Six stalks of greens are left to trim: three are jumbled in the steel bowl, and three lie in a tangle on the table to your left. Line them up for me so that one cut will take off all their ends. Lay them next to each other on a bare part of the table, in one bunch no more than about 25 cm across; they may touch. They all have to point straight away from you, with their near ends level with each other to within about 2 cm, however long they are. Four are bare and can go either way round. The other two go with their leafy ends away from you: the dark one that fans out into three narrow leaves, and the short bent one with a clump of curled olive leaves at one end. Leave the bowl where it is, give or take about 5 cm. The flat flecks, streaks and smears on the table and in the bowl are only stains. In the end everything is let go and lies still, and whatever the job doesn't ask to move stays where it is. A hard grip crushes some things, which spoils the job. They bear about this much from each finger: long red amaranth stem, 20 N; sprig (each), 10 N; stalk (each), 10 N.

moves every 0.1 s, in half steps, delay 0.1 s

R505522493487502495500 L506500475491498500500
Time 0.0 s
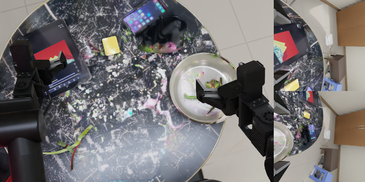C577 R549689306470556577593500536107e589686197 L432727331499560580600498503107e443688205

R512544488472506489500 L511500450484496499500
R525560483457510485500 L520496419477496498500
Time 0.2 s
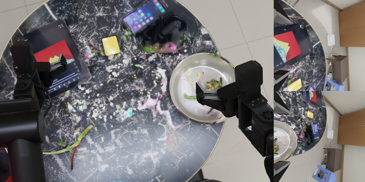C577 R549693304472562573593501536107e589686199 L432728328498564577600499504107e444688204

R522546494464508486500e593482608 L516500441484498499500e486500476
R536570482443512479500e624460635 L518496431479496499500e488500479
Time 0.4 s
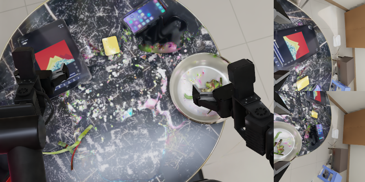C577 R548698303474568569594501535107e591686204 L434728320497570572600498506107e444689201

R553596472421516474500e647432655 L516502396467494501500
R567624460400520469500e670396680 L527494387465494497500
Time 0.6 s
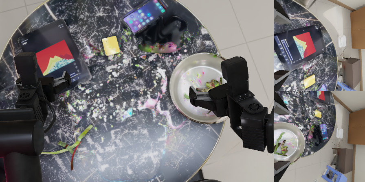C577 R546701302476573564594501534107e597685211 L435729311496577564600499508107e443689199

R586642453388524461500e664374689 L528494384466492494500
R600622458405524460500e631382654 L515494435480496496500
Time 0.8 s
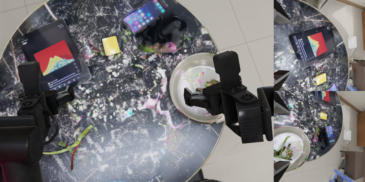C577 R544707301476582551594507534107e606681221 L439728301496584555600498509107e445689198

R612620461409524455500e588394635 L505498406470494499500e425482479
R586590476436516464500e538428597 L508498371459492498500e432482471
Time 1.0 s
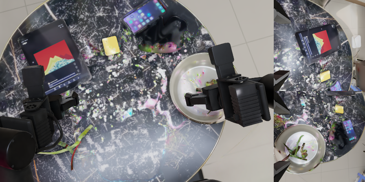C577 R551718296487596524596506526107e616672233 L442729296497586551599498510107e441689197

R539556494464506482500 L517496343452490497500e405468451
R508524498484502494500 L518496318444488494500e335424431
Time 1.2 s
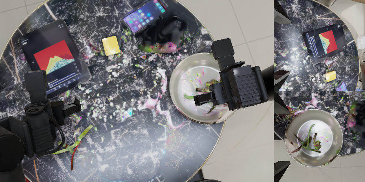C577 R558726294498600504598501521107e619666242 L444728290497589545599498512107e436687195

R501506502e511476522 L520502294435488494500e298386432
Re518470518 L515512284428490497500e304370444
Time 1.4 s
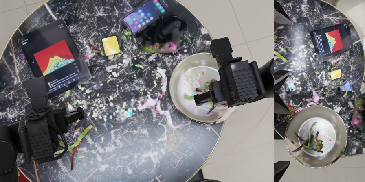C577 R559728293499600500598501520107e619664245 L447726282499592538599495515107e426683191

R505498502 L509520291431492500500e342374464
L500516353453498505500e409412482
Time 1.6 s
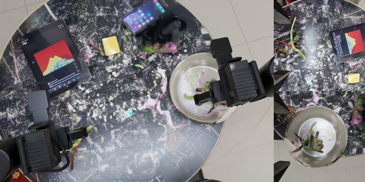C577 R559728294500600500598500520107e620662246 L450727263501599517598496520107e410673187

Re513476514 L502506421477502502500
Re513476514 L505500469491500500500
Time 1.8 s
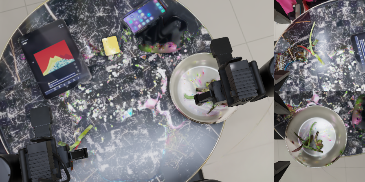C577 R559728293500600500598501520107e621661247 L450728250500600503598500521107e402665185

R505498502 L502500490e492490502
Le493492504
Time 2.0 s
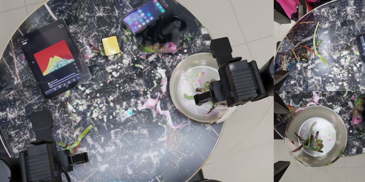C577 R559728294500600500598500520107e622659248 L450728248500600500598500521107e401664185

hold
hold
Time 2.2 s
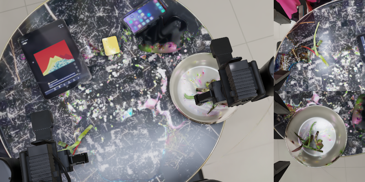C577 R559728294500600500598500520107e622659248 L450728248499600500598501521107e400663185

hold
hold
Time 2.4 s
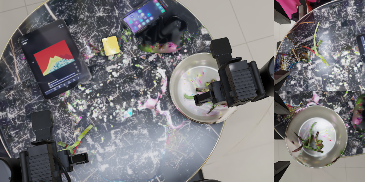C577 R559728293500600500598500520107e622659248 L450728248500600500598500521107e400663185

hold
hold
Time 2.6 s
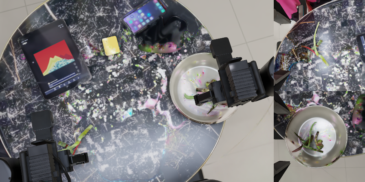C577 R559728294500600500598500520107e622659248 L450728248500600500598500521107e400663185

hold
R498504501500486500460 L497506504500486500460
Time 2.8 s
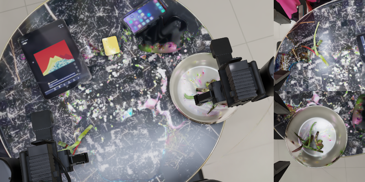C577 R559728294500600500598500520107e622659248 L450728248500600500598500521107e400663185

R497506504500474500460 L494510505500470500460
R493510508500458500460 L491518509499450498460e498494481
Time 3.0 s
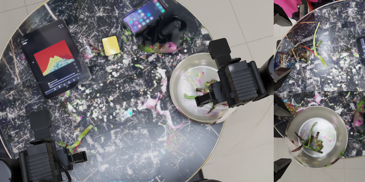C577 R559729293500600500596500527089e621659250 L449729249499600500596500528089e401663184

R492514511500444500460e476482552 L490524512499434498460e499496480
R489514514500440500460e471480554 L484528508498432501460
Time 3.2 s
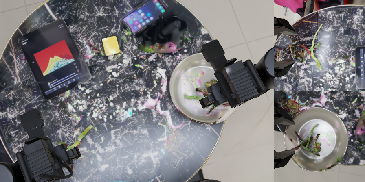C577 R558730293500600499590500544061e619658253 L448730251500600501588499548060e401663182

R495510518502440499470 L490528507498432501466
R489510514501440502486 L493528508499430498482
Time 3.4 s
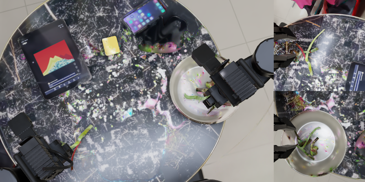C577 R558732295500600500578500563034e616657258 L446733252499600501573500568032e403665180

R488510512501440502500 L494528510499428498493e528526489
R487506515502438499500 L490530507497430499500e526524498
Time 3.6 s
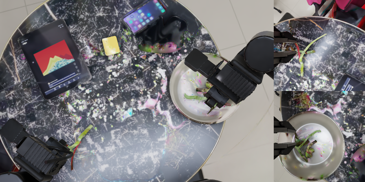C577 R557734295499600499563501577026e613656261 L445736253500600501553499585021e407668177

R493508512502434499500e503430547 L488528512500432500500
R494508510502432499500e505422547 L493526512499436498500
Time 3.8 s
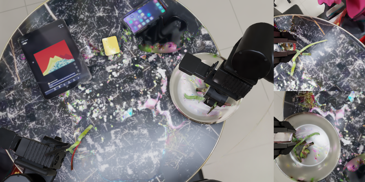C577 R556735297499600499549501587026e613652265 L444738255499600501530500596020e410671177

R497508508501432497500e503422543 L495524509499440498500
R504506505500448496500e498442532 L495518509499456498500
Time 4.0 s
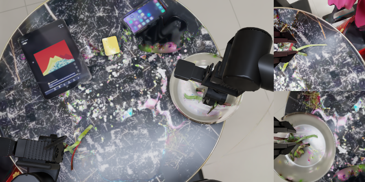C577 R554736298498600500528501596026e613645269 L443741256500600501507500600020e414675177

R506504504501468497500 L499514507499468498500e506508522
R504502505502486499500 L497508504500482500500e499502516
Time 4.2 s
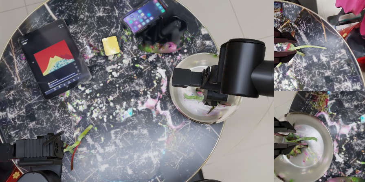C577 R554737298499600499512501599026e613640272 L442742257501600500492500600020e416676179

hold
hold
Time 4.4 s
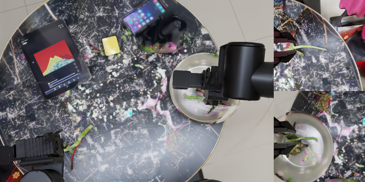C577 R555737298500600500508500600026e613639272 L442743257501600500487500599020e416676180

hold
R481520502 L481516498498502501500
R462542505 L463530493498504501500
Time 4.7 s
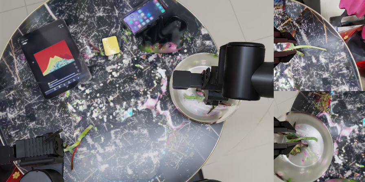C577 R555738299500600500508500600026e613639273 L442743257501600500488500599020e415676180

R462556501 L458538492
R475560499 L466542490499502503500e475480503
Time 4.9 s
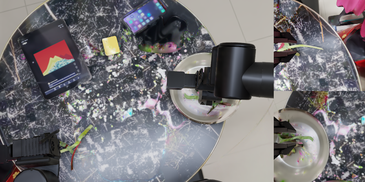C577 R551742299500600500508500600026e609642274 L438746257501600501489500599020e414675179

R489558496 L483542493e480486510
R497552495 L489536496
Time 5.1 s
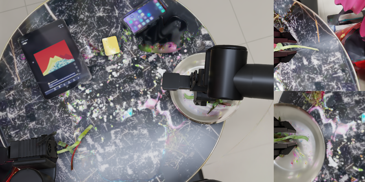C577 R549748300499600500508500600026e606645274 L436751256500600501489499599020e412673179

R501538497 L499528498
R500528496 L502520499
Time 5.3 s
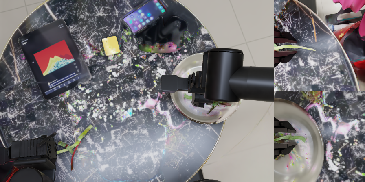C577 R548752300500600500508500600026e604647274 L435754256499600500490500599020e411673180

R498516496 L502510499
R501508497 L502504499e494496505
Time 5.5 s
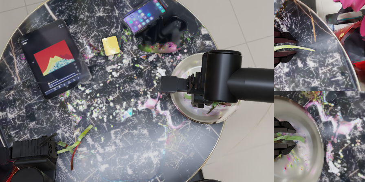C577 R548755299500600500508500600026e604648274 L435756256499600500490500599020e412674181

Le494496505
hold
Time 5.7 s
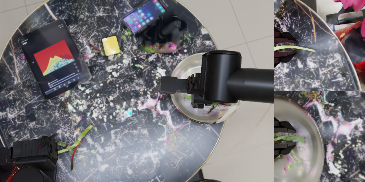C577 R549755299500600500508500600026e604649274 L435756256500600500490500599020e412673181

hold
hold
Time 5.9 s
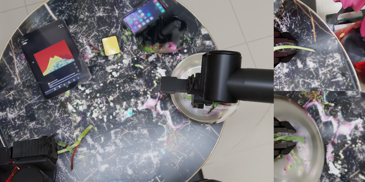C577 R549755299500600500508500600026e604649274 L435756256500600500490500599020e411673181

R499500498500502500484 L502500499499500498488
R497500499500502500485 L502500499499500498487
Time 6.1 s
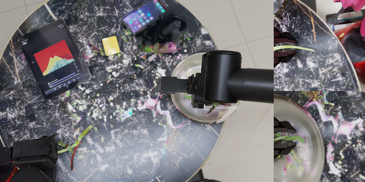C577 R549755299500600500508500600023e604649274 L435756256500600500490500599018e411673181

R498500501500500500490 L498500501500500500492
hold
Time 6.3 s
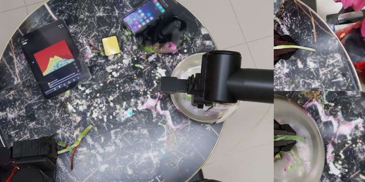C577 R548755299500600500508500600014e604649274 L435756256500600500490500599008e411673181

hold
hold
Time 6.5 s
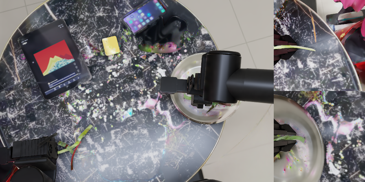C577 R548755299500600500508500600014e603649274 L435756256500600500490500599008e411673181

R500482500500500500506 L500490500
R500466500 L500478500
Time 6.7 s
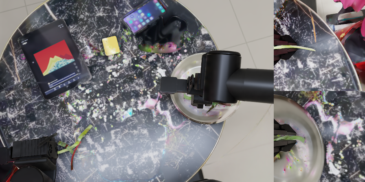C577 R549755299500600500508500600014e604649274 L435756256500600500490500599008e411673181

R497438504 L501460502
R498420505 L500450500
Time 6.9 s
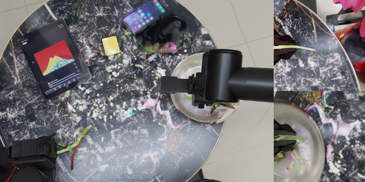C577 R549751298500600499508501600014e605647274 L435753256500600499490501599008e410672181

R497416508 L501448502e469474509
R497420508 L498452501e466470512
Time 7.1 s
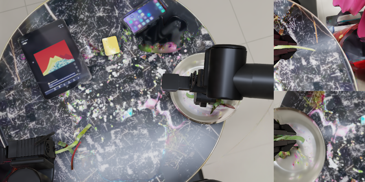C577 R549743298500600499508501600014e607644275 L435748255500600499489501599008e408671181

R496452506 L499470503
R496482506 L501490502
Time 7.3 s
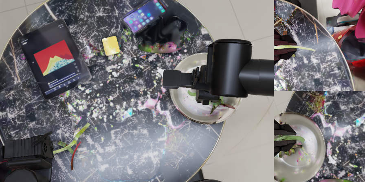C577 R549736299500600500508500600014e608641275 L435744256500600500489500599008e405668182

hold
hold
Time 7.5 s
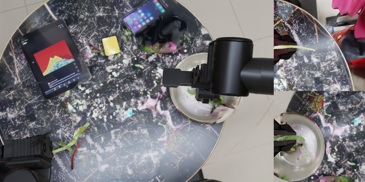C577 R548735299500600500508500600014e608641275 L435743256500600500490500599008e405668183

hold
R486500494501514502500 L511500508500514500500
R470500488501528502500 L520500517500530500500
R441504475499548507500 L529502532500550500500
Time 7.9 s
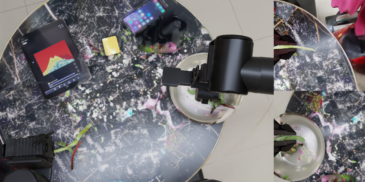C577 R547735299500600501515499599014e608643274 L437743257500600500497500600008e405667184

R425506465500562509500 L535502545500562500500
R418508460501572511500 L536500551501566502500e486486567
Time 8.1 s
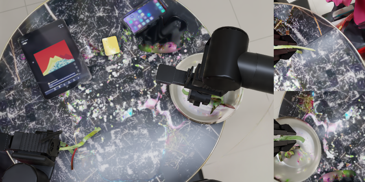C577 R542735297499600502529498596014e604651272 L441744260501600500518500598008e404667187

R410506457500582509500e473560468 L538498555501568502500e489486574
R401504452500594509500e483554466 L536498556503568501500
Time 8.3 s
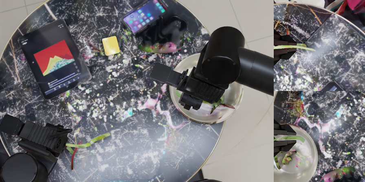C577 R536735294495600504544498590014e602656270 L445744264501600499541501591008e403666194

R410504453500600504500e486556458 L538498559503568501500
R420510446497596499500e483562451 L541498558503568501500
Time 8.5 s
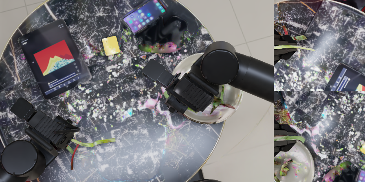C577 R526734293492599508567499574014e600661267 L449744269500600499563500578008e403665201

R425514438498578501500 L542498559502568499500
R430528447502558504500 L541498558502568499500
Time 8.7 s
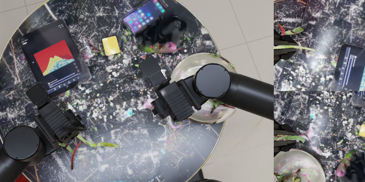C577 R518735289495599511588499547014e598667262 L454744274500600499581500559008e405665208

R438540459502550504500 L541496558503566501500e529482597
R460558468499532503500e469532473 L539498557503562501500e533478595
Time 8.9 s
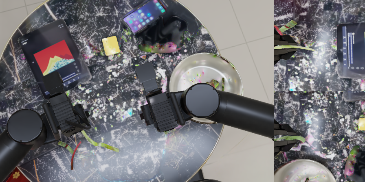C577 R512738285497599514596499528014e594672257 L458745278501600499593499537008e407665217

R481570480498514501500e479516488 L533500553504558503500
R499566494 L529510546503548501500
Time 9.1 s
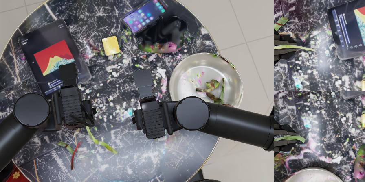C577 R508744282497599514598501519014e591676255 L462745283501600499599499515008e411663226

R497556495 L530518539500542500500
R500542496 L517532525501528502500
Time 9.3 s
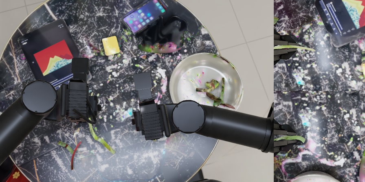C577 R508750282497599514598500518014e590676254 L465747287501600500600499498008e415662232

R500532496 L512542516501514502500
R498518496 L504540503498506501500
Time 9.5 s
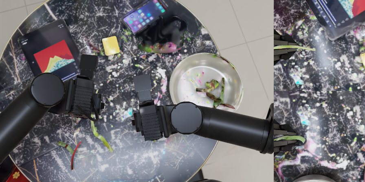C577 R508754282497599514598500518014e589677254 L466750289500600500599500490008e419661236

R500508496 L504530500
L500516500
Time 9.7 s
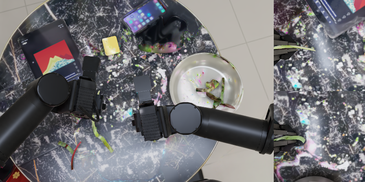C577 R508755282498599514598500518014e589677254 L467754290500600500599500488008e421662238

Re502494508 L502506499
Re502494508
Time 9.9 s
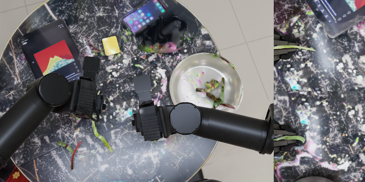C577 R508755282497599514598500518014e589677254 L467755290500600500599500488008e421662238

hold
hold
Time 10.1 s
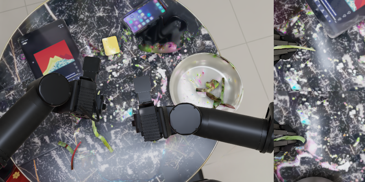C577 R508756282498599514598500518014e589677254 L467755290500600500599500488008e421662238

hold
hold
R499500498500500500514 L500502500500500500510
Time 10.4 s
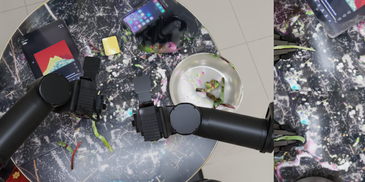C577 R508756282498599514598500518014e589677254 L467755290500600500599500488008e422662238

R500500500500500500510 L500500500500500500510
R500500500500500500506 L500500500500500500507
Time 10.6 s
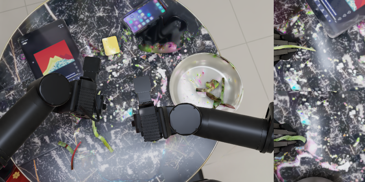C577 R508756282498599514598500518020e589677254 L467755290500600500599500488013e422662238

hold
hold
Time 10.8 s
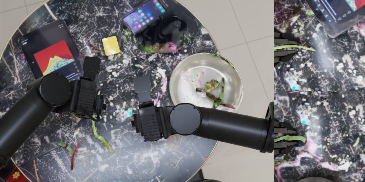C577 R508756282498599514598500518023e589677255 L467755290500600500599500488017e422662238

hold
hold
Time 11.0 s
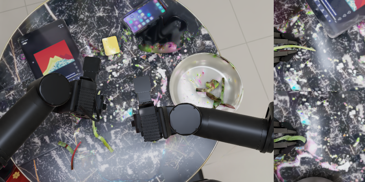C577 R508756282498599514598500518023e589677255 L467755290500600500599500488017e421662238

R500474500 L501474497
R500448500 L501450497
R505414511501512502500 L485438465502498499500
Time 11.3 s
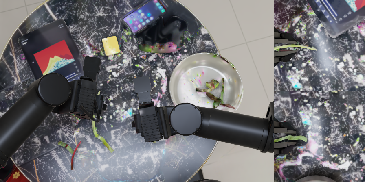C577 R508752281498599513598500518023e590676255 L467752289500600499599500488017e420662237

R514394515500522500500 L470440430502496499500
R529424524498542501500 L457470394500494500500
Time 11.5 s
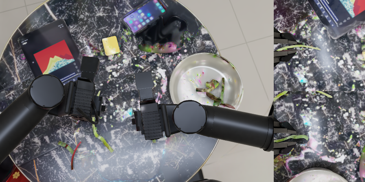C577 R509743282499599513599499512023e592675255 L466745285500600500599500489017e415661233

R542462531496560502500 L456492381500492500500
R552492530494566501500 L456502373498494501500
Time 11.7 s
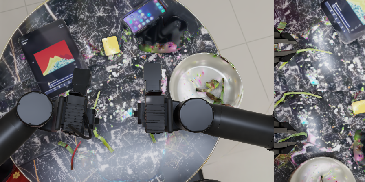C577 R512736285500599512600500494023e595674255 L462743275500600501600500492017e407660224

R552498535497562499500 L454502373498494501500
R550502529496564500500 L459500384497494499500
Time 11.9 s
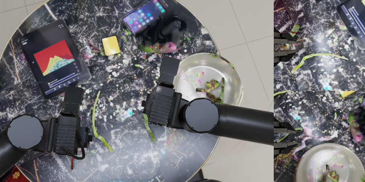C577 R517736288503599510595501470023e598672257 L457743262500600501600500494017e400658214

R550502529496564502500 L462500394498494501500
R551502531496564502500 L470500419
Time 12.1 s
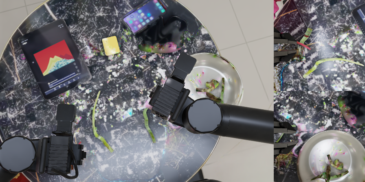C577 R523736292504600508585501448023e599671257 L454743252500600500600500496017e396655205

R550504529495566503500e507494501 L477500435498498501500
R549504532495566504500 L488500466
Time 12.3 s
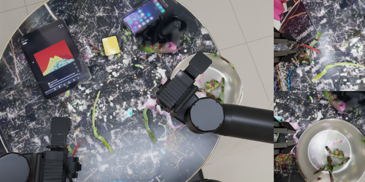C577 R528736295505600505571500429023e600670257 L451743244500600500600500498017e393651200

R548502534497564504500 L496500487
R549506532497566504500
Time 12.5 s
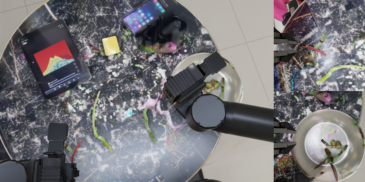C577 R533736298504600503552500414023e600670257 L450743241499600500600501498017e392650198

R545506529498566505500
R542504526498560505500e495498504
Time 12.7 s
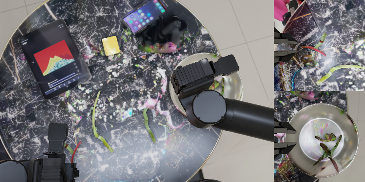C577 R538737302503600502530501404023e600671256 L450743241499600500600501498017e392650198

R538504524498556505500e496494511
R530500525501542502500
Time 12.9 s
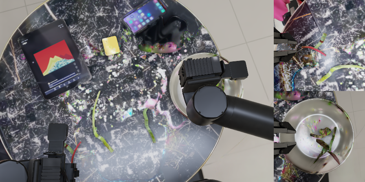C577 R542737304501600500508500400023e599671256 L450743241500600500600500498017e392650198

R522500518501530502500
R509500509501514502500
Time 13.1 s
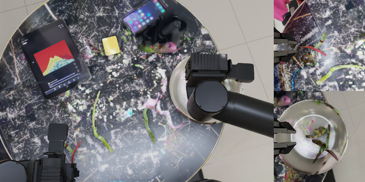C577 R545737306501600500494500400023e599671257 L450743241500600500600500498017e392650198

Re501494506
Re501494506
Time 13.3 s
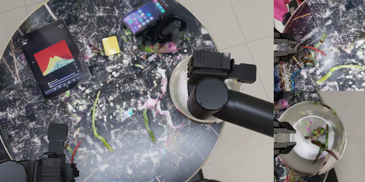C577 R546737307500600501490501400023e599671257 L450743241500600500600500498017e392650198

hold
hold
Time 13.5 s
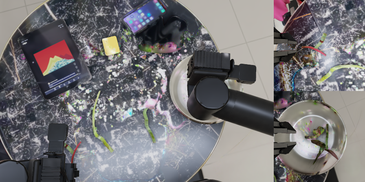C577 R546737307500600500490500400023e599670257 L450743241500600500600500498017e392650198

hold
hold
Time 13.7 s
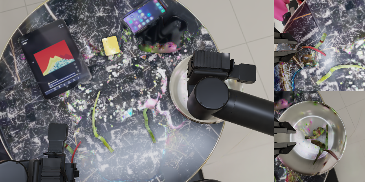C577 R546737307500600501490501400023e599670257 L450743241500600500600500498017e392650198

hold
R514522497 L501514515500502500500
R530544499 L502528532500504500500
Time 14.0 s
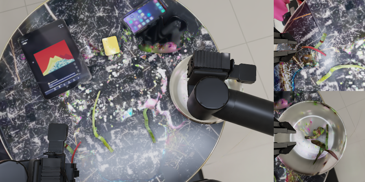C577 R546738307500600501491501400023e599671257 L450744242500600500600500497017e392650198

R534560497 L503538534500504500500
R525562497 L503542525
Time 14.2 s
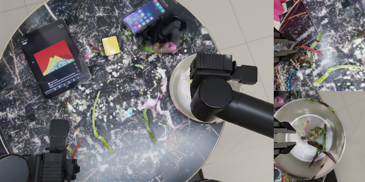C577 R549743307500600501491501400023e600672254 L450747245500600500600500496017e394653200

R509554496e493510490 L501540511
R503546496e491508495 L501536502
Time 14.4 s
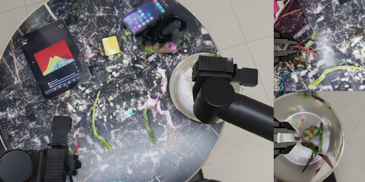C577 R551749307500600501491501400023e600673252 L450751247500600500600500495017e395655202

R500532500 L501530497
R499526498 L502524495
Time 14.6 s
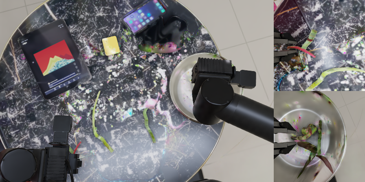C577 R551753307500600501491501400023e599674252 L450754248500600500600500495017e396656203

R500514500 L503514496
R500506500 L503506496
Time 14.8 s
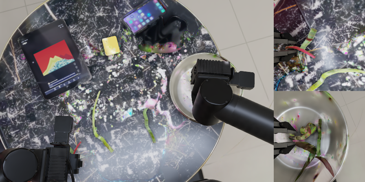C577 R551755307500600501491501400023e599675251 L450755248500600500600500495017e397657203

L501504497
L500502496
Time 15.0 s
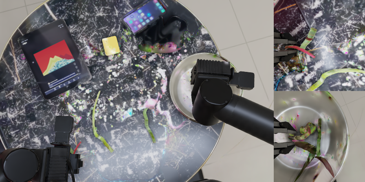C577 R551755307500600501491501400023e598675251 L450756248500600500600500495017e397657203

L500502496
L501502497
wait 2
R500500500500502500486 L499502498500500500491
R500500500500502500486 L500502500500502500491
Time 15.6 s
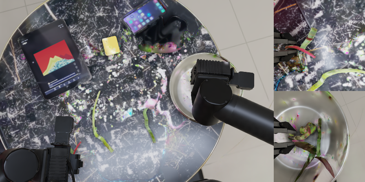C577 R551755307500600501490501400021e598675251 L450756248500600500600500495016e397657203

R500500500500500500491 L500500500500502500494
hold
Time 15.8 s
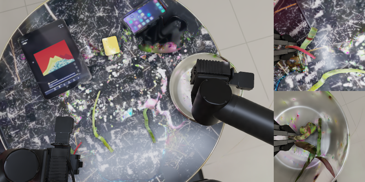C577 R551755307500600501490501401010e598675251 L450756247500600500600500495010e397657203

hold
hold
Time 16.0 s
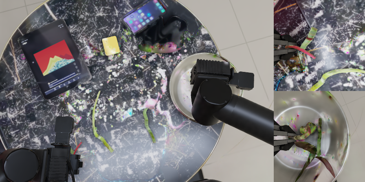C577 R551755307500600501490501401009e598675251 L450756247500600500600500495010e397657203

hold
R502482499 L500490500
R502466499 L500478500
R499438503 L500460500
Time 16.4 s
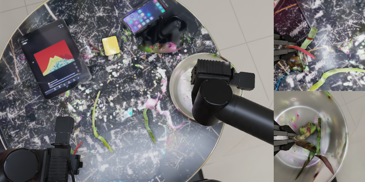C577 R551753306500600500490500401009e599674252 L450755247500600500600500494010e397657203

R497420504 L497448504
R499416507 L498446505
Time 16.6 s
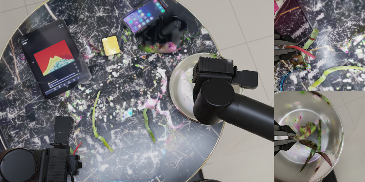C577 R551747306500600500489500401009e601672253 L451751247500600499600500494010e395655203

R499420507 L498450505
R498452505 L499470503
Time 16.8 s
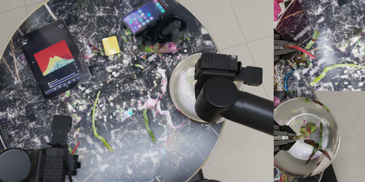C577 R552739306500600500489500401009e603669256 L450746247500600499600500494010e394653202

R498482505e506484517 L497488504
Re504490509
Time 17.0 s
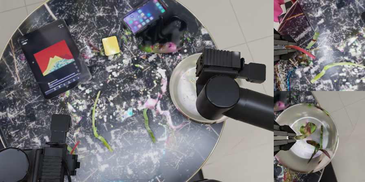C577 R551735306500600500490500401009e604667258 L450743247500600500600500494010e393652202

R500496504
hold
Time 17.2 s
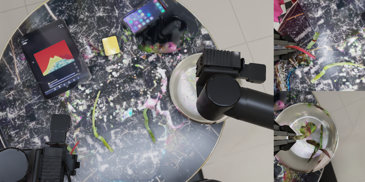C577 R551735306500600500490500401009e605666258 L450743247500600500600500494010e393652202

hold
hold
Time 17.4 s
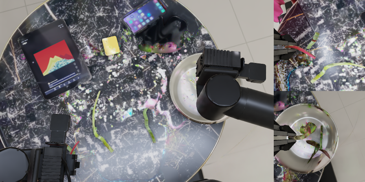C577 R551735307500600501490501401009e605666259 L450743247500600500600500494010e393652202

hold
R489500486498486501500 L525500510500488500500
R481500474498474501500 L550502520500478500500
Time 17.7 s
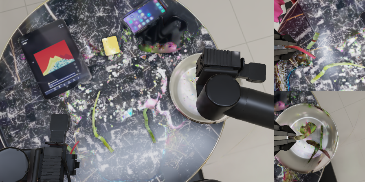C577 R551735306500600501492501400009e605666259 L451743248499600500600501496010e394653202

R471502454500454500500 L595506531500464496500
R463502442502440499500 L618508541501452497500
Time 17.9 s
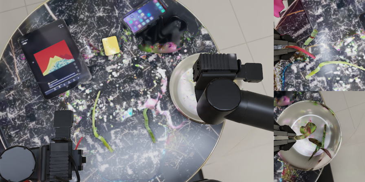C577 R548735303500600500504500400009e606666258 L456743251499600500600501507010e397657204

R458504436500436500500e520472515 L624508535498454496500
R459502440500436500500e515468522 L615508531497460495500
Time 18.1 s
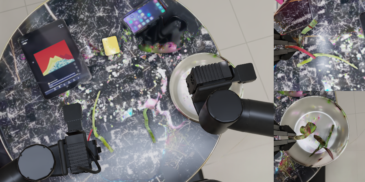C577 R543735296499600500527500404009e608664258 L468743256498600501597501524010e403664207

R459498444502436499500 L594520528498466496500
R459500442502436499500 L578532522499472498500
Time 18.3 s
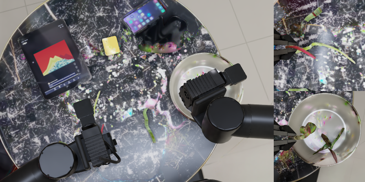C577 R539735290499600500548500412009e610661260 L478744259499600500593500538010e411671209

R459502438499436498500 L546546509499484498500e538522524
R459502438499436498500 L524554499499494498500e519506522
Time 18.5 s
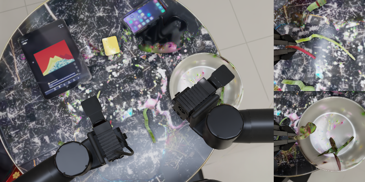C577 R534735284500600500568500426009e610660261 L484748261500600500589499546010e416675211

R455502440500436500500 L500544500
R455504440500436500500e477486531 L501532502
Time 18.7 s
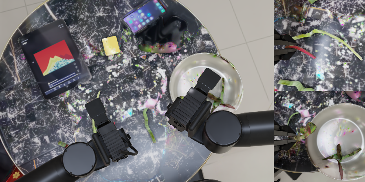C577 R530736278500600500583500444009e609659263 L486753261501600500588499547010e418675213

R460522446500442500500e470490530 L500518500
R463538456503448501500 L501508497
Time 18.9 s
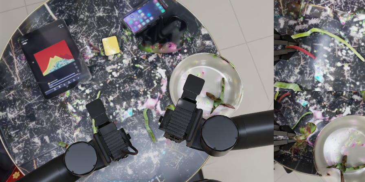C577 R525737271500600499593500464009e606658265 L486755262501600500588499548010e419676213

R481558474502470499500 Le496492515
R492570488500488500500 Le495490518
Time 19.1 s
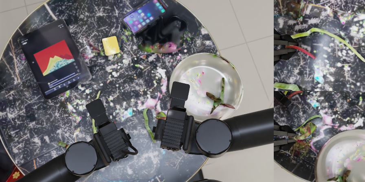C577 R522741268500600500598500479009e603659267 L486756261501600500588500548010e419676214

R500564496
R502556495
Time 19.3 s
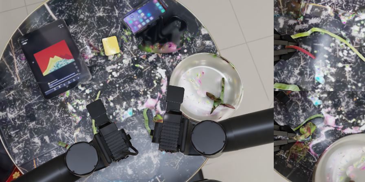C577 R521748267499600501598501482009e601661267 L486756261500600500588500548010e418675215

R501540497
R501530497
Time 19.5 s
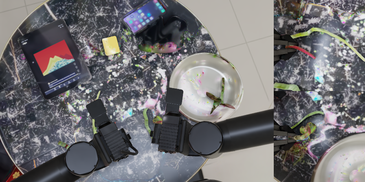C577 R521753267500600500598501483009e600662266 L486756261500600500588500547010e418675215

R499516498 Le494490516
R501508497 Le496490515
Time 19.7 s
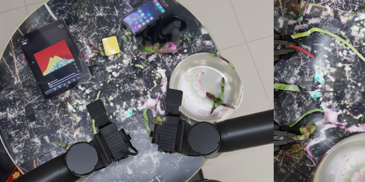C577 R522755267500600500598500483009e599663266 L486756261500600500588500548010e418674215

L497498504
hold
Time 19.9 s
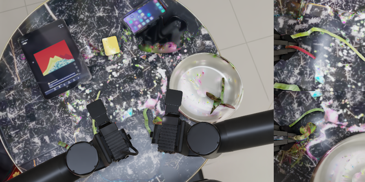C577 R522755267500600500598500483009e599663266 L486756261500600500588500547010e417674216

hold
hold
hold
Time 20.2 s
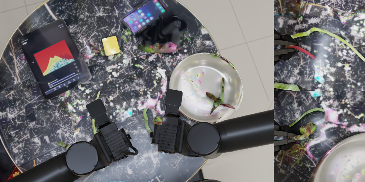C577 R522756267500600500598500483009e599663266 L486756261500600500588500547010e417674217

R500500500500500500512 L500500500500500500509
R500500500500500500512 L500500500500500500509
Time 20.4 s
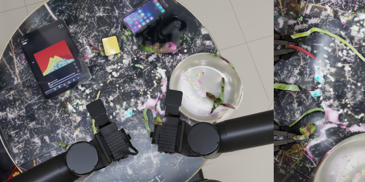C577 R522756267500600500598500483011e599663266 L486756261500600500588500547011e417673217

R500500500500500500508 L500500500500500500507
hold
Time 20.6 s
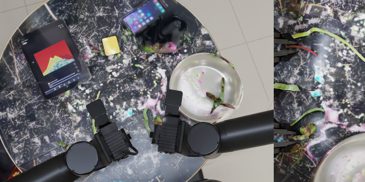C577 R522756267500600500598500483019e599663266 L486756261500600500588500547017e417673217

hold
hold
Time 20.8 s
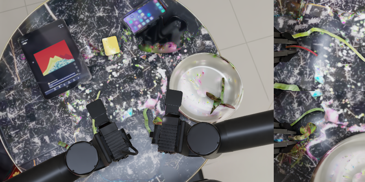C577 R522756267500600500598500483020e599663266 L486756261500600500588500547018e417673217

hold
R500474500 L500478500
R500446500 L500454500
R503410512500488500500 L471438496500492500513
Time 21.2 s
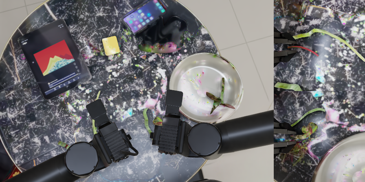C577 R522753266500600500599500483020e600662266 L486753261500600499588500547018e416673216

R510388520500476500500 L438432488502484499513
R521418539504456503500 L405460479501478502508
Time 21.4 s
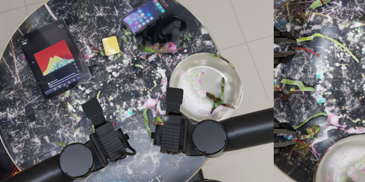C577 R523744266501600498599499489020e603658268 L483746260501600500586500550025e412670215

R532456547504438503500 L392488470501474502500e427442446
R543484552504434498500 L394502469498474501500e435442449
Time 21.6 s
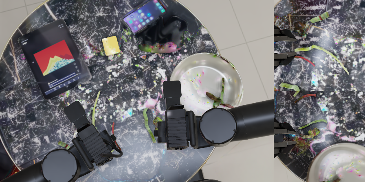C577 R525737268499600499600501509020e606651271 L473743258501600501582499558030e405666210

R542492555504434500500 L401502470499478503500
R542498553503434501500 L423500480501482502500
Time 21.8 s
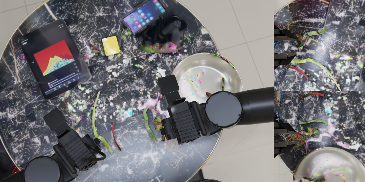C577 R529736272499600499594501534020e607645273 L463743255501600500576499565030e399660205

R543498552504434498500 L444500481498486501500
R542496553504434498500 L471500492498494501500
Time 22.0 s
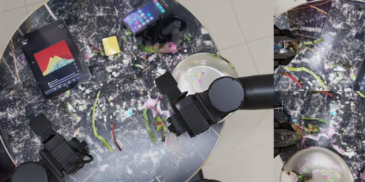C577 R533736277499600499582502557020e607641276 L456743253500600500572499569030e396656201

R537496549502432499500e487480515 L490500498
R537496549504432498500e489488510
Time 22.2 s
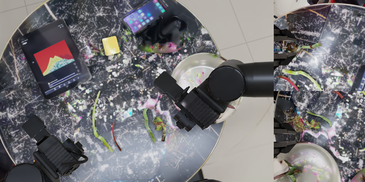C577 R538736281500600499565501576020e606638278 L454743253500600500571500570030e395655200

R533498544503434501500
R532496542501434502500
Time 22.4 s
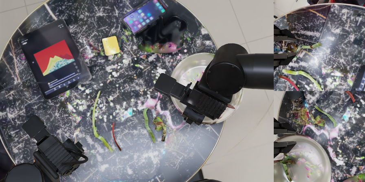C577 R542737285500600500544500590020e605636279 L454743253500600500571500570030e395655200

R532494542500432500500
R537496540502432499500
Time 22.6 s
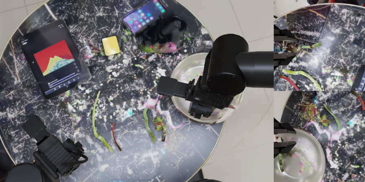C577 R545737290499600499521501598020e605634280 L454743253500600500571500570030e395655200

R540496536502430499500 Le497492508
R546496535501430497500 Le495492509
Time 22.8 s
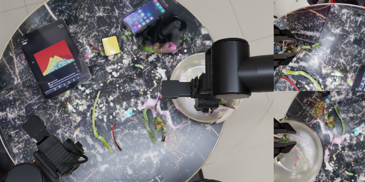C577 R548737294499600500496500600020e606629280 L454743253500600500571500570030e395654200

R547498537501430497500
R548498539501432497500e521458492
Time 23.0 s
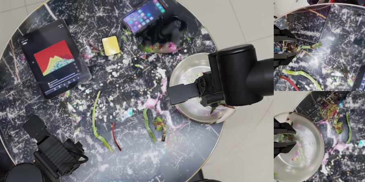C577 R552737297499600500469500595020e608623280 L454743253500600500571500570030e394654201

R551498542501434497500e522468489
R548500539502436499500
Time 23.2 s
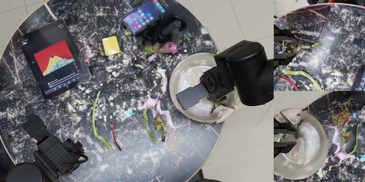C577 R556737301500600500446500584020e609619280 L454743253500600500571500570030e394654201

R547500542502434499500
R548500543501432497500
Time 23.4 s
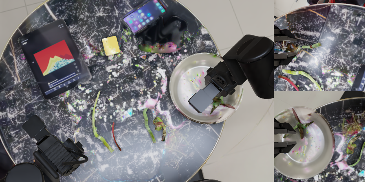C577 R560737305499600500426500568020e610616279 L454743253500600500571500570030e394654201

R547500546501432497500
R541498542502440499500
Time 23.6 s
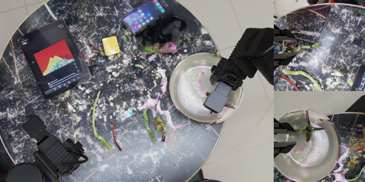C577 R565737308500600499411500546020e610614280 L454743253500600500571500570030e394654201

R535498541502446499500e486500509
R526500530500458500500e487504506
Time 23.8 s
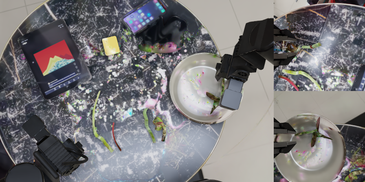C577 R569737312500600500403500526020e608613281 L454743253500600500571500570030e394654201

R515500522500470500500 Le497492508
R505500511500484500500 Le497492508
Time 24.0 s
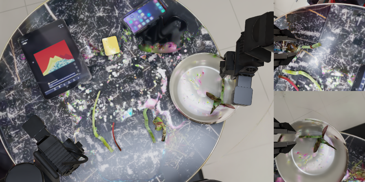C577 R571737315500600500401500512020e607614282 L454743253500600500571500570030e394654201

R500500504
hold
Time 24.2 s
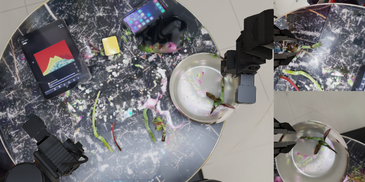C577 R572737316501600500400501508020e606614282 L454743253500600500571500570030e394653202

hold
hold
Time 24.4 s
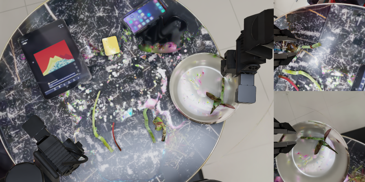C577 R572737316501600500400501508020e606614282 L454743253500600500571500570030e394653202

hold
hold
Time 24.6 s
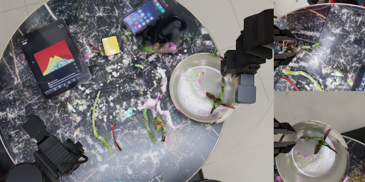C577 R572737316500600500400500508020e606614282 L454743253500600500571500570030e394653202

hold
R498520481500502500500 L489516510
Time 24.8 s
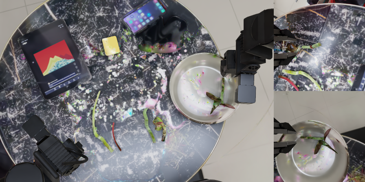C577 R572737316500600500400500508020e606614282 L454743253500600500571500570030e394653202

R496538464500504500500 L479530521
R498554459 L476540523
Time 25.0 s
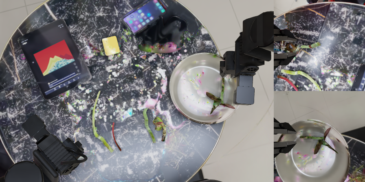C577 R571739315500600501400500509020e606615282 L453745254500600500571500570030e394653202

R500558473 L480544519
R500554487 L491542509
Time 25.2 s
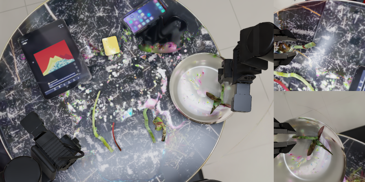C577 R571745311500600500400500509020e605618282 L450749256500600500571500570030e395654203

R497546495 L496536502
R497534499 L502528499
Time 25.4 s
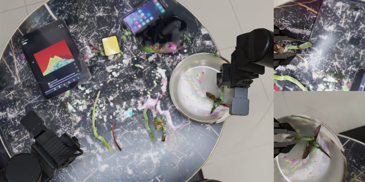C577 R571750310500600500400500509020e603621283 L449753257500600500571500570030e396655204

R498524501 L501524497
R498512501 L501514497
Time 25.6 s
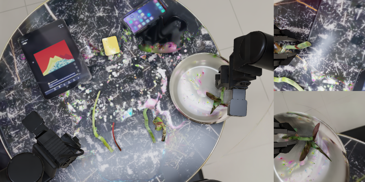C577 R571753310500600500400500509020e602624283 L449755257500600500571500570030e396656205

R498504501 L501506497
hold
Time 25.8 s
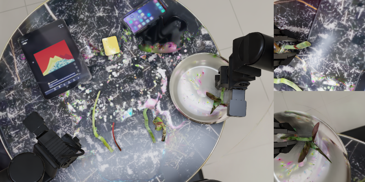C577 R571754309501600500400501509020e601625283 L449756257500600500571500570030e397657205

hold
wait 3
R498500501500502500489 L500500500500500500480
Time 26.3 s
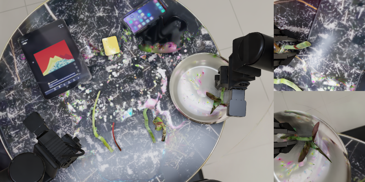C577 R571754310500600500400500509020e601625283 L449756257500600500571500570030e397657205

R500500500500502500489 L500500500500500500480
R500500500500500500493 L500500500500500500486
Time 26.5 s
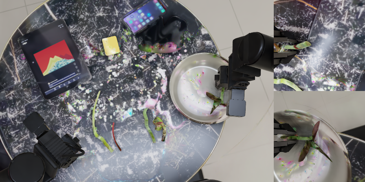C577 R571754310500600500400500510013e601625283 L449756257500600500571500570019e397657205

hold
hold
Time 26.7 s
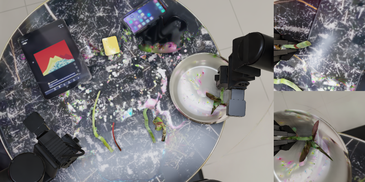C577 R571754310500600500400500510009e601625283 L449756257500600500571500570012e397657205

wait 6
R500482500 L500490500
R500466500 L500478500
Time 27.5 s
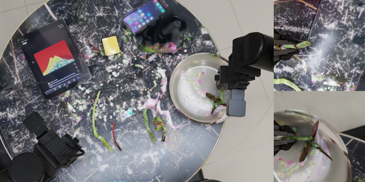C577 R571754310500600500400500510009e602624283 L449756257500600500571500570012e397657205

R501440502 L499458503
R501424502 L498446505
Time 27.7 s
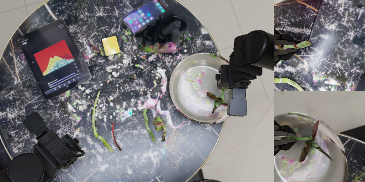C577 R571750309501600499400501510009e604621283 L450754256500600499572501570012e396656204

R498420505 L498444505
R498424505 L500446504
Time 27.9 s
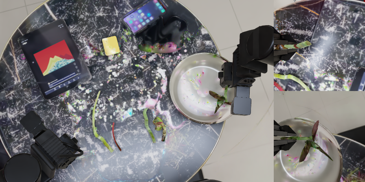C577 R571742309501600499400501510009e607616281 L450748256500600499571501570012e395654204

R500454504 L499466503
R498482505 L498486505
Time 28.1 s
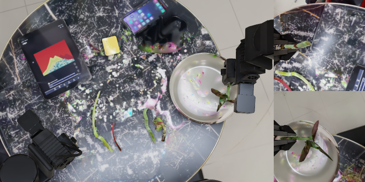C577 R571736310500600500400500510009e609613280 L450744256500600499571500570012e393652203

hold
hold
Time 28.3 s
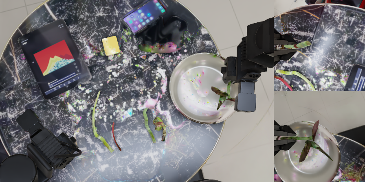C577 R571735310500600500400500510009e610612280 L449743257500600500571500570012e393651203

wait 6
R488502493500514500500 L513500500500514500500
R474502484500528500500 L524502499500528500500
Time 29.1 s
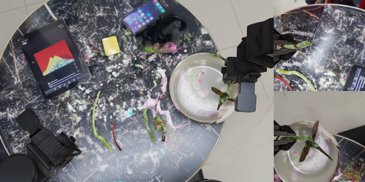C577 R571735310500600500401500512009e610612279 L450743257500600500573500569012e393651203

R450502471501546502500 L543506501500546500500
R435502463501562502500 L553506503500560500500
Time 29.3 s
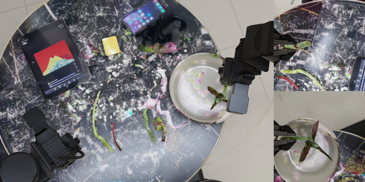C577 R568735308501600501403501525009e611612279 L453743257500600500581500559012e394652205

R429502455498564501500 L556508506500560500500
R428502453498564501500 L548510508503554501500
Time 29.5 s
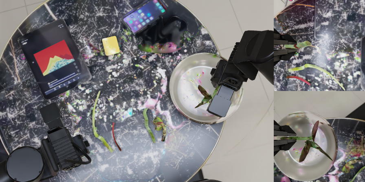C577 R562735305501600501412500548009e611615279 L459744256501600499592500540012e396653209

R426502454499564503500e484548508 L543522506503546501500
R424502455499562503500e478560509 L538534504500540500500
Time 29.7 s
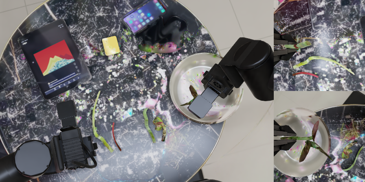C577 R555735301502600501427501569009e610618279 L463745257500600500598500522012e398655214

R423504455499564503500 L523544502498524501500
R420504454500564504500 L510548502500510500500
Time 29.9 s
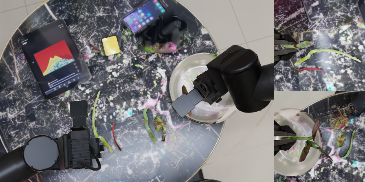C577 R549735297502600501446500584009e608624280 L467748257500600500600500510012e401657217

R420502454500562504500 L502542499
R420502454497564504500 L499534494
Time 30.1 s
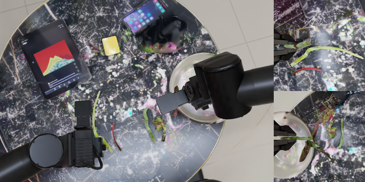C577 R542735293501600501468499595009e604633281 L467753258501600501600499507012e403658219

R418504455497566504500 L502518495
R420506454497568504500 L502508495
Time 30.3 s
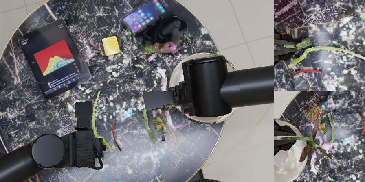C577 R535735290502600501490499600009e599643279 L467755258501600500600499507012e404659219

R422504454497572504500 L501504497
R418500455498582501500e446554484 L501504497
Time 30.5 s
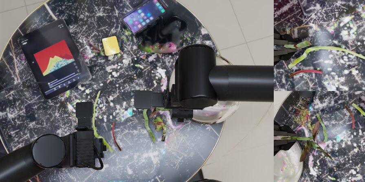C577 R530736286500600501507499600009e594651277 L467755258501600500600499507012e404660219

R406496448496594502500e457544485 L501504497
R404494449496606497500e464542482
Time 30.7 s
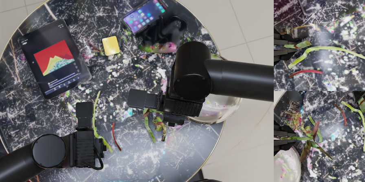C577 R523736283497600501522500597009e591654276 L467756257501600500600499507012e404660219

R415498448496612491500e472546474
R429504446492606488500e475552468
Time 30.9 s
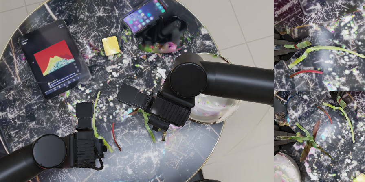C577 R513735280494600502550501587009e588658275 L468756257501600500600499507012e404660219

R438510441491590491500
R434508443495570498500
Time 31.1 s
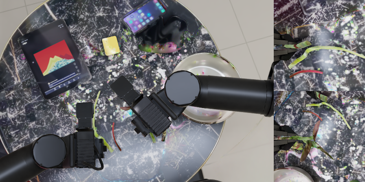C577 R507735275499600502579499562009e586663271 L468756257501600500600499507012e404660219

R436518451496560502500e466542467
R441530457496552502500e462534472
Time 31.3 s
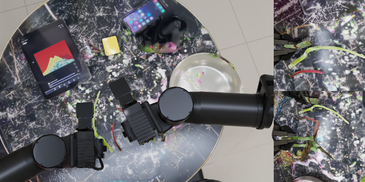C577 R500736271500600501592500540009e583668267 L468756257501600500600499507012e404660219

R465552470499532498500
R482570477499516498500
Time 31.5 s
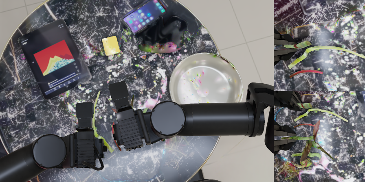C577 R495740268499600501597501524009e580671265 L468756257501600500600499507012e404660219

R497568488499508498500
R501558493e484500503
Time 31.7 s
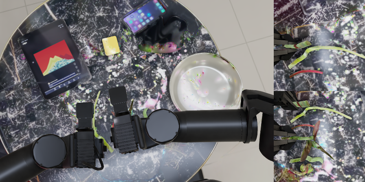C577 R493747266499600501598500520009e578673263 L468756257501600500600499507012e404660219

R501542497e487492511
R502530504
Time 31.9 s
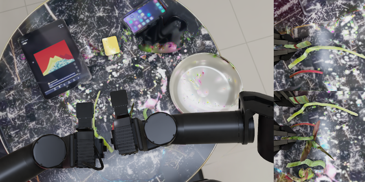C577 R493752266499600500598501518009e576673263 L468756257501600500600499507012e404660219

R498514501
R499504498
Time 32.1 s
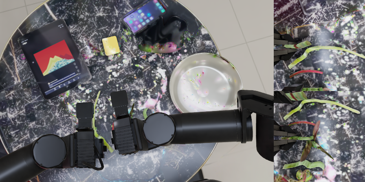C577 R493754266500600500598500519009e576673263 L468756257501600500600499507012e404660219

hold
hold
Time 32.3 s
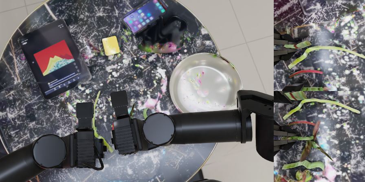C577 R493755266500600500598500519009e576673263 L468756257501600500600499507012e404660219

R499502498500498500512 L498500501500500500511
R499502498500498500512 L498500501500500500511
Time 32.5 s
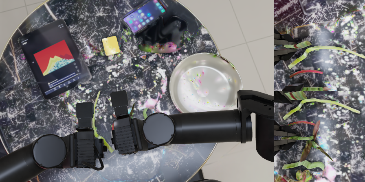C577 R493755266500600500598500519011e575673263 L468756257500600500600500507013e404660219

R500500500500500500508 L500500500500502500508
hold
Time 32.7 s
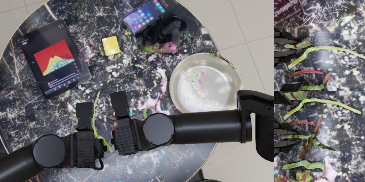C577 R493755266500600500598500519019e575673263 L467756257500600500600500507021e404660219

hold
hold
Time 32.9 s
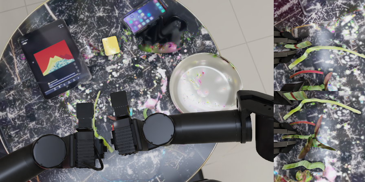C577 R493755266500600500598500519020e575673263 L467756257500600500600500506022e404660219

hold
R500480500 L500480500
R500460500 L500462500
R507434501500500500540 L500432500500498500540
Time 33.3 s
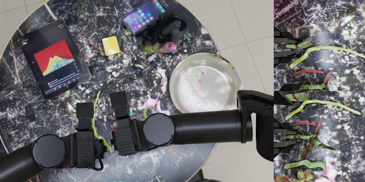C577 R493752265500600500598500519020e576673263 L467754257500600500600500506022e403659219

R516414501500500500540 L502414499500496500540
R533428499501500502540e544466527 L505424496502494499540
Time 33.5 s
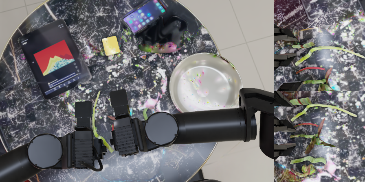C577 R495745265501600500598499519041e578671265 L467747256500600499600500507043e401657218

R547448497501500502540e553462527 L505442491502492499540
R559470493502498499540 L506462484502492499540
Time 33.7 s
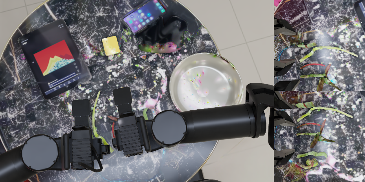C577 R498738264500600500598500519068e583668267 L468740256500600499600500509070e399655217

R558478492500498500532 L506472486502492499529
R559484489500500500518 L506478481500492500514
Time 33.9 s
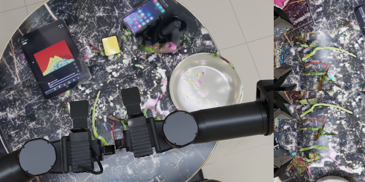C577 R503735264499600500598501520095e589666268 L468736255500600500599500512098e398654216

R558486487499500498507e552464510 L506480481500490500500
R552488488e543460515 L506484481499492498500
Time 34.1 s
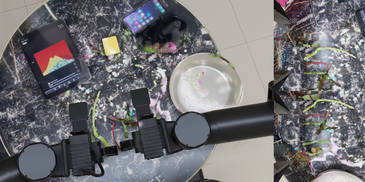C577 R509734262499600500598501520106e594663268 L469734253500600501599500515106e398653215

R549486496 L505486482499494498500e492486502
R538488497 L503488488498494501500e492484506
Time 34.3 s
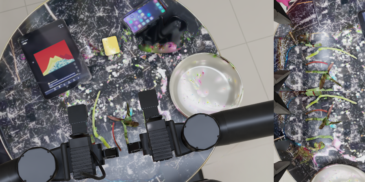C577 R514732261500600500598500520107e598660269 L470733252500600500598500518106e397653214

R529492495 L501490493
R514496497e512480510 L501494497
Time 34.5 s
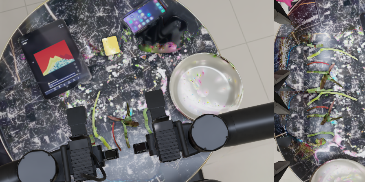C577 R518731261500600500598500520107e602658269 L470732251500600500598500520106e396652214

R506500499e502484513 L503496496
R502500504 L501498497
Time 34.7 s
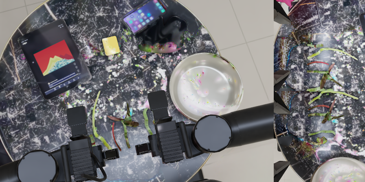C577 R519731260500600499598500520107e603657269 L470731251500600500598500520106e396652214

hold
hold
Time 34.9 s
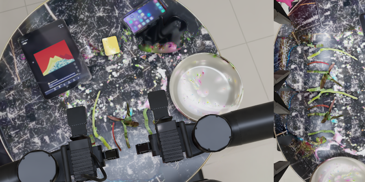C577 R519731261500600500598500520107e602656270 L470731250500600500598500520106e396652214

hold
hold
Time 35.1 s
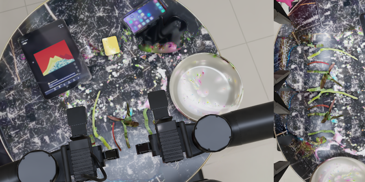C577 R519731261500600500598500520107e602656270 L470731250500600500598500520106e396652214

hold
hold
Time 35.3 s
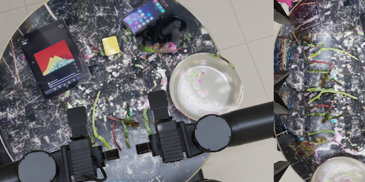C577 R519731260500600500598500520107e602656270 L470731250500600500598500520106e396652214

hold
hold
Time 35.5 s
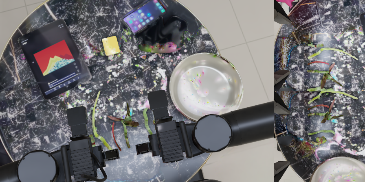C577 R519731260500600500598500520107e602656270 L470731250500600500598500520106e396652214

hold
hold
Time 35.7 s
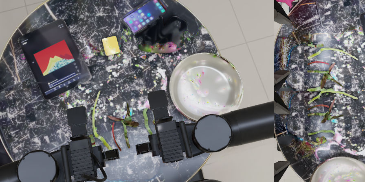C577 R519731260500600500598500520107e602656270 L470731250500600500598500520106e396652214

hold
hold
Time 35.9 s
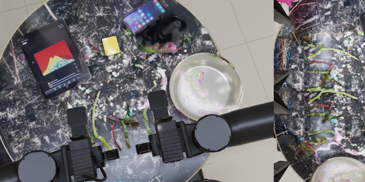C577 R519731260500600500598500520107e602656270 L470731250500600500598500520106e396652214

done
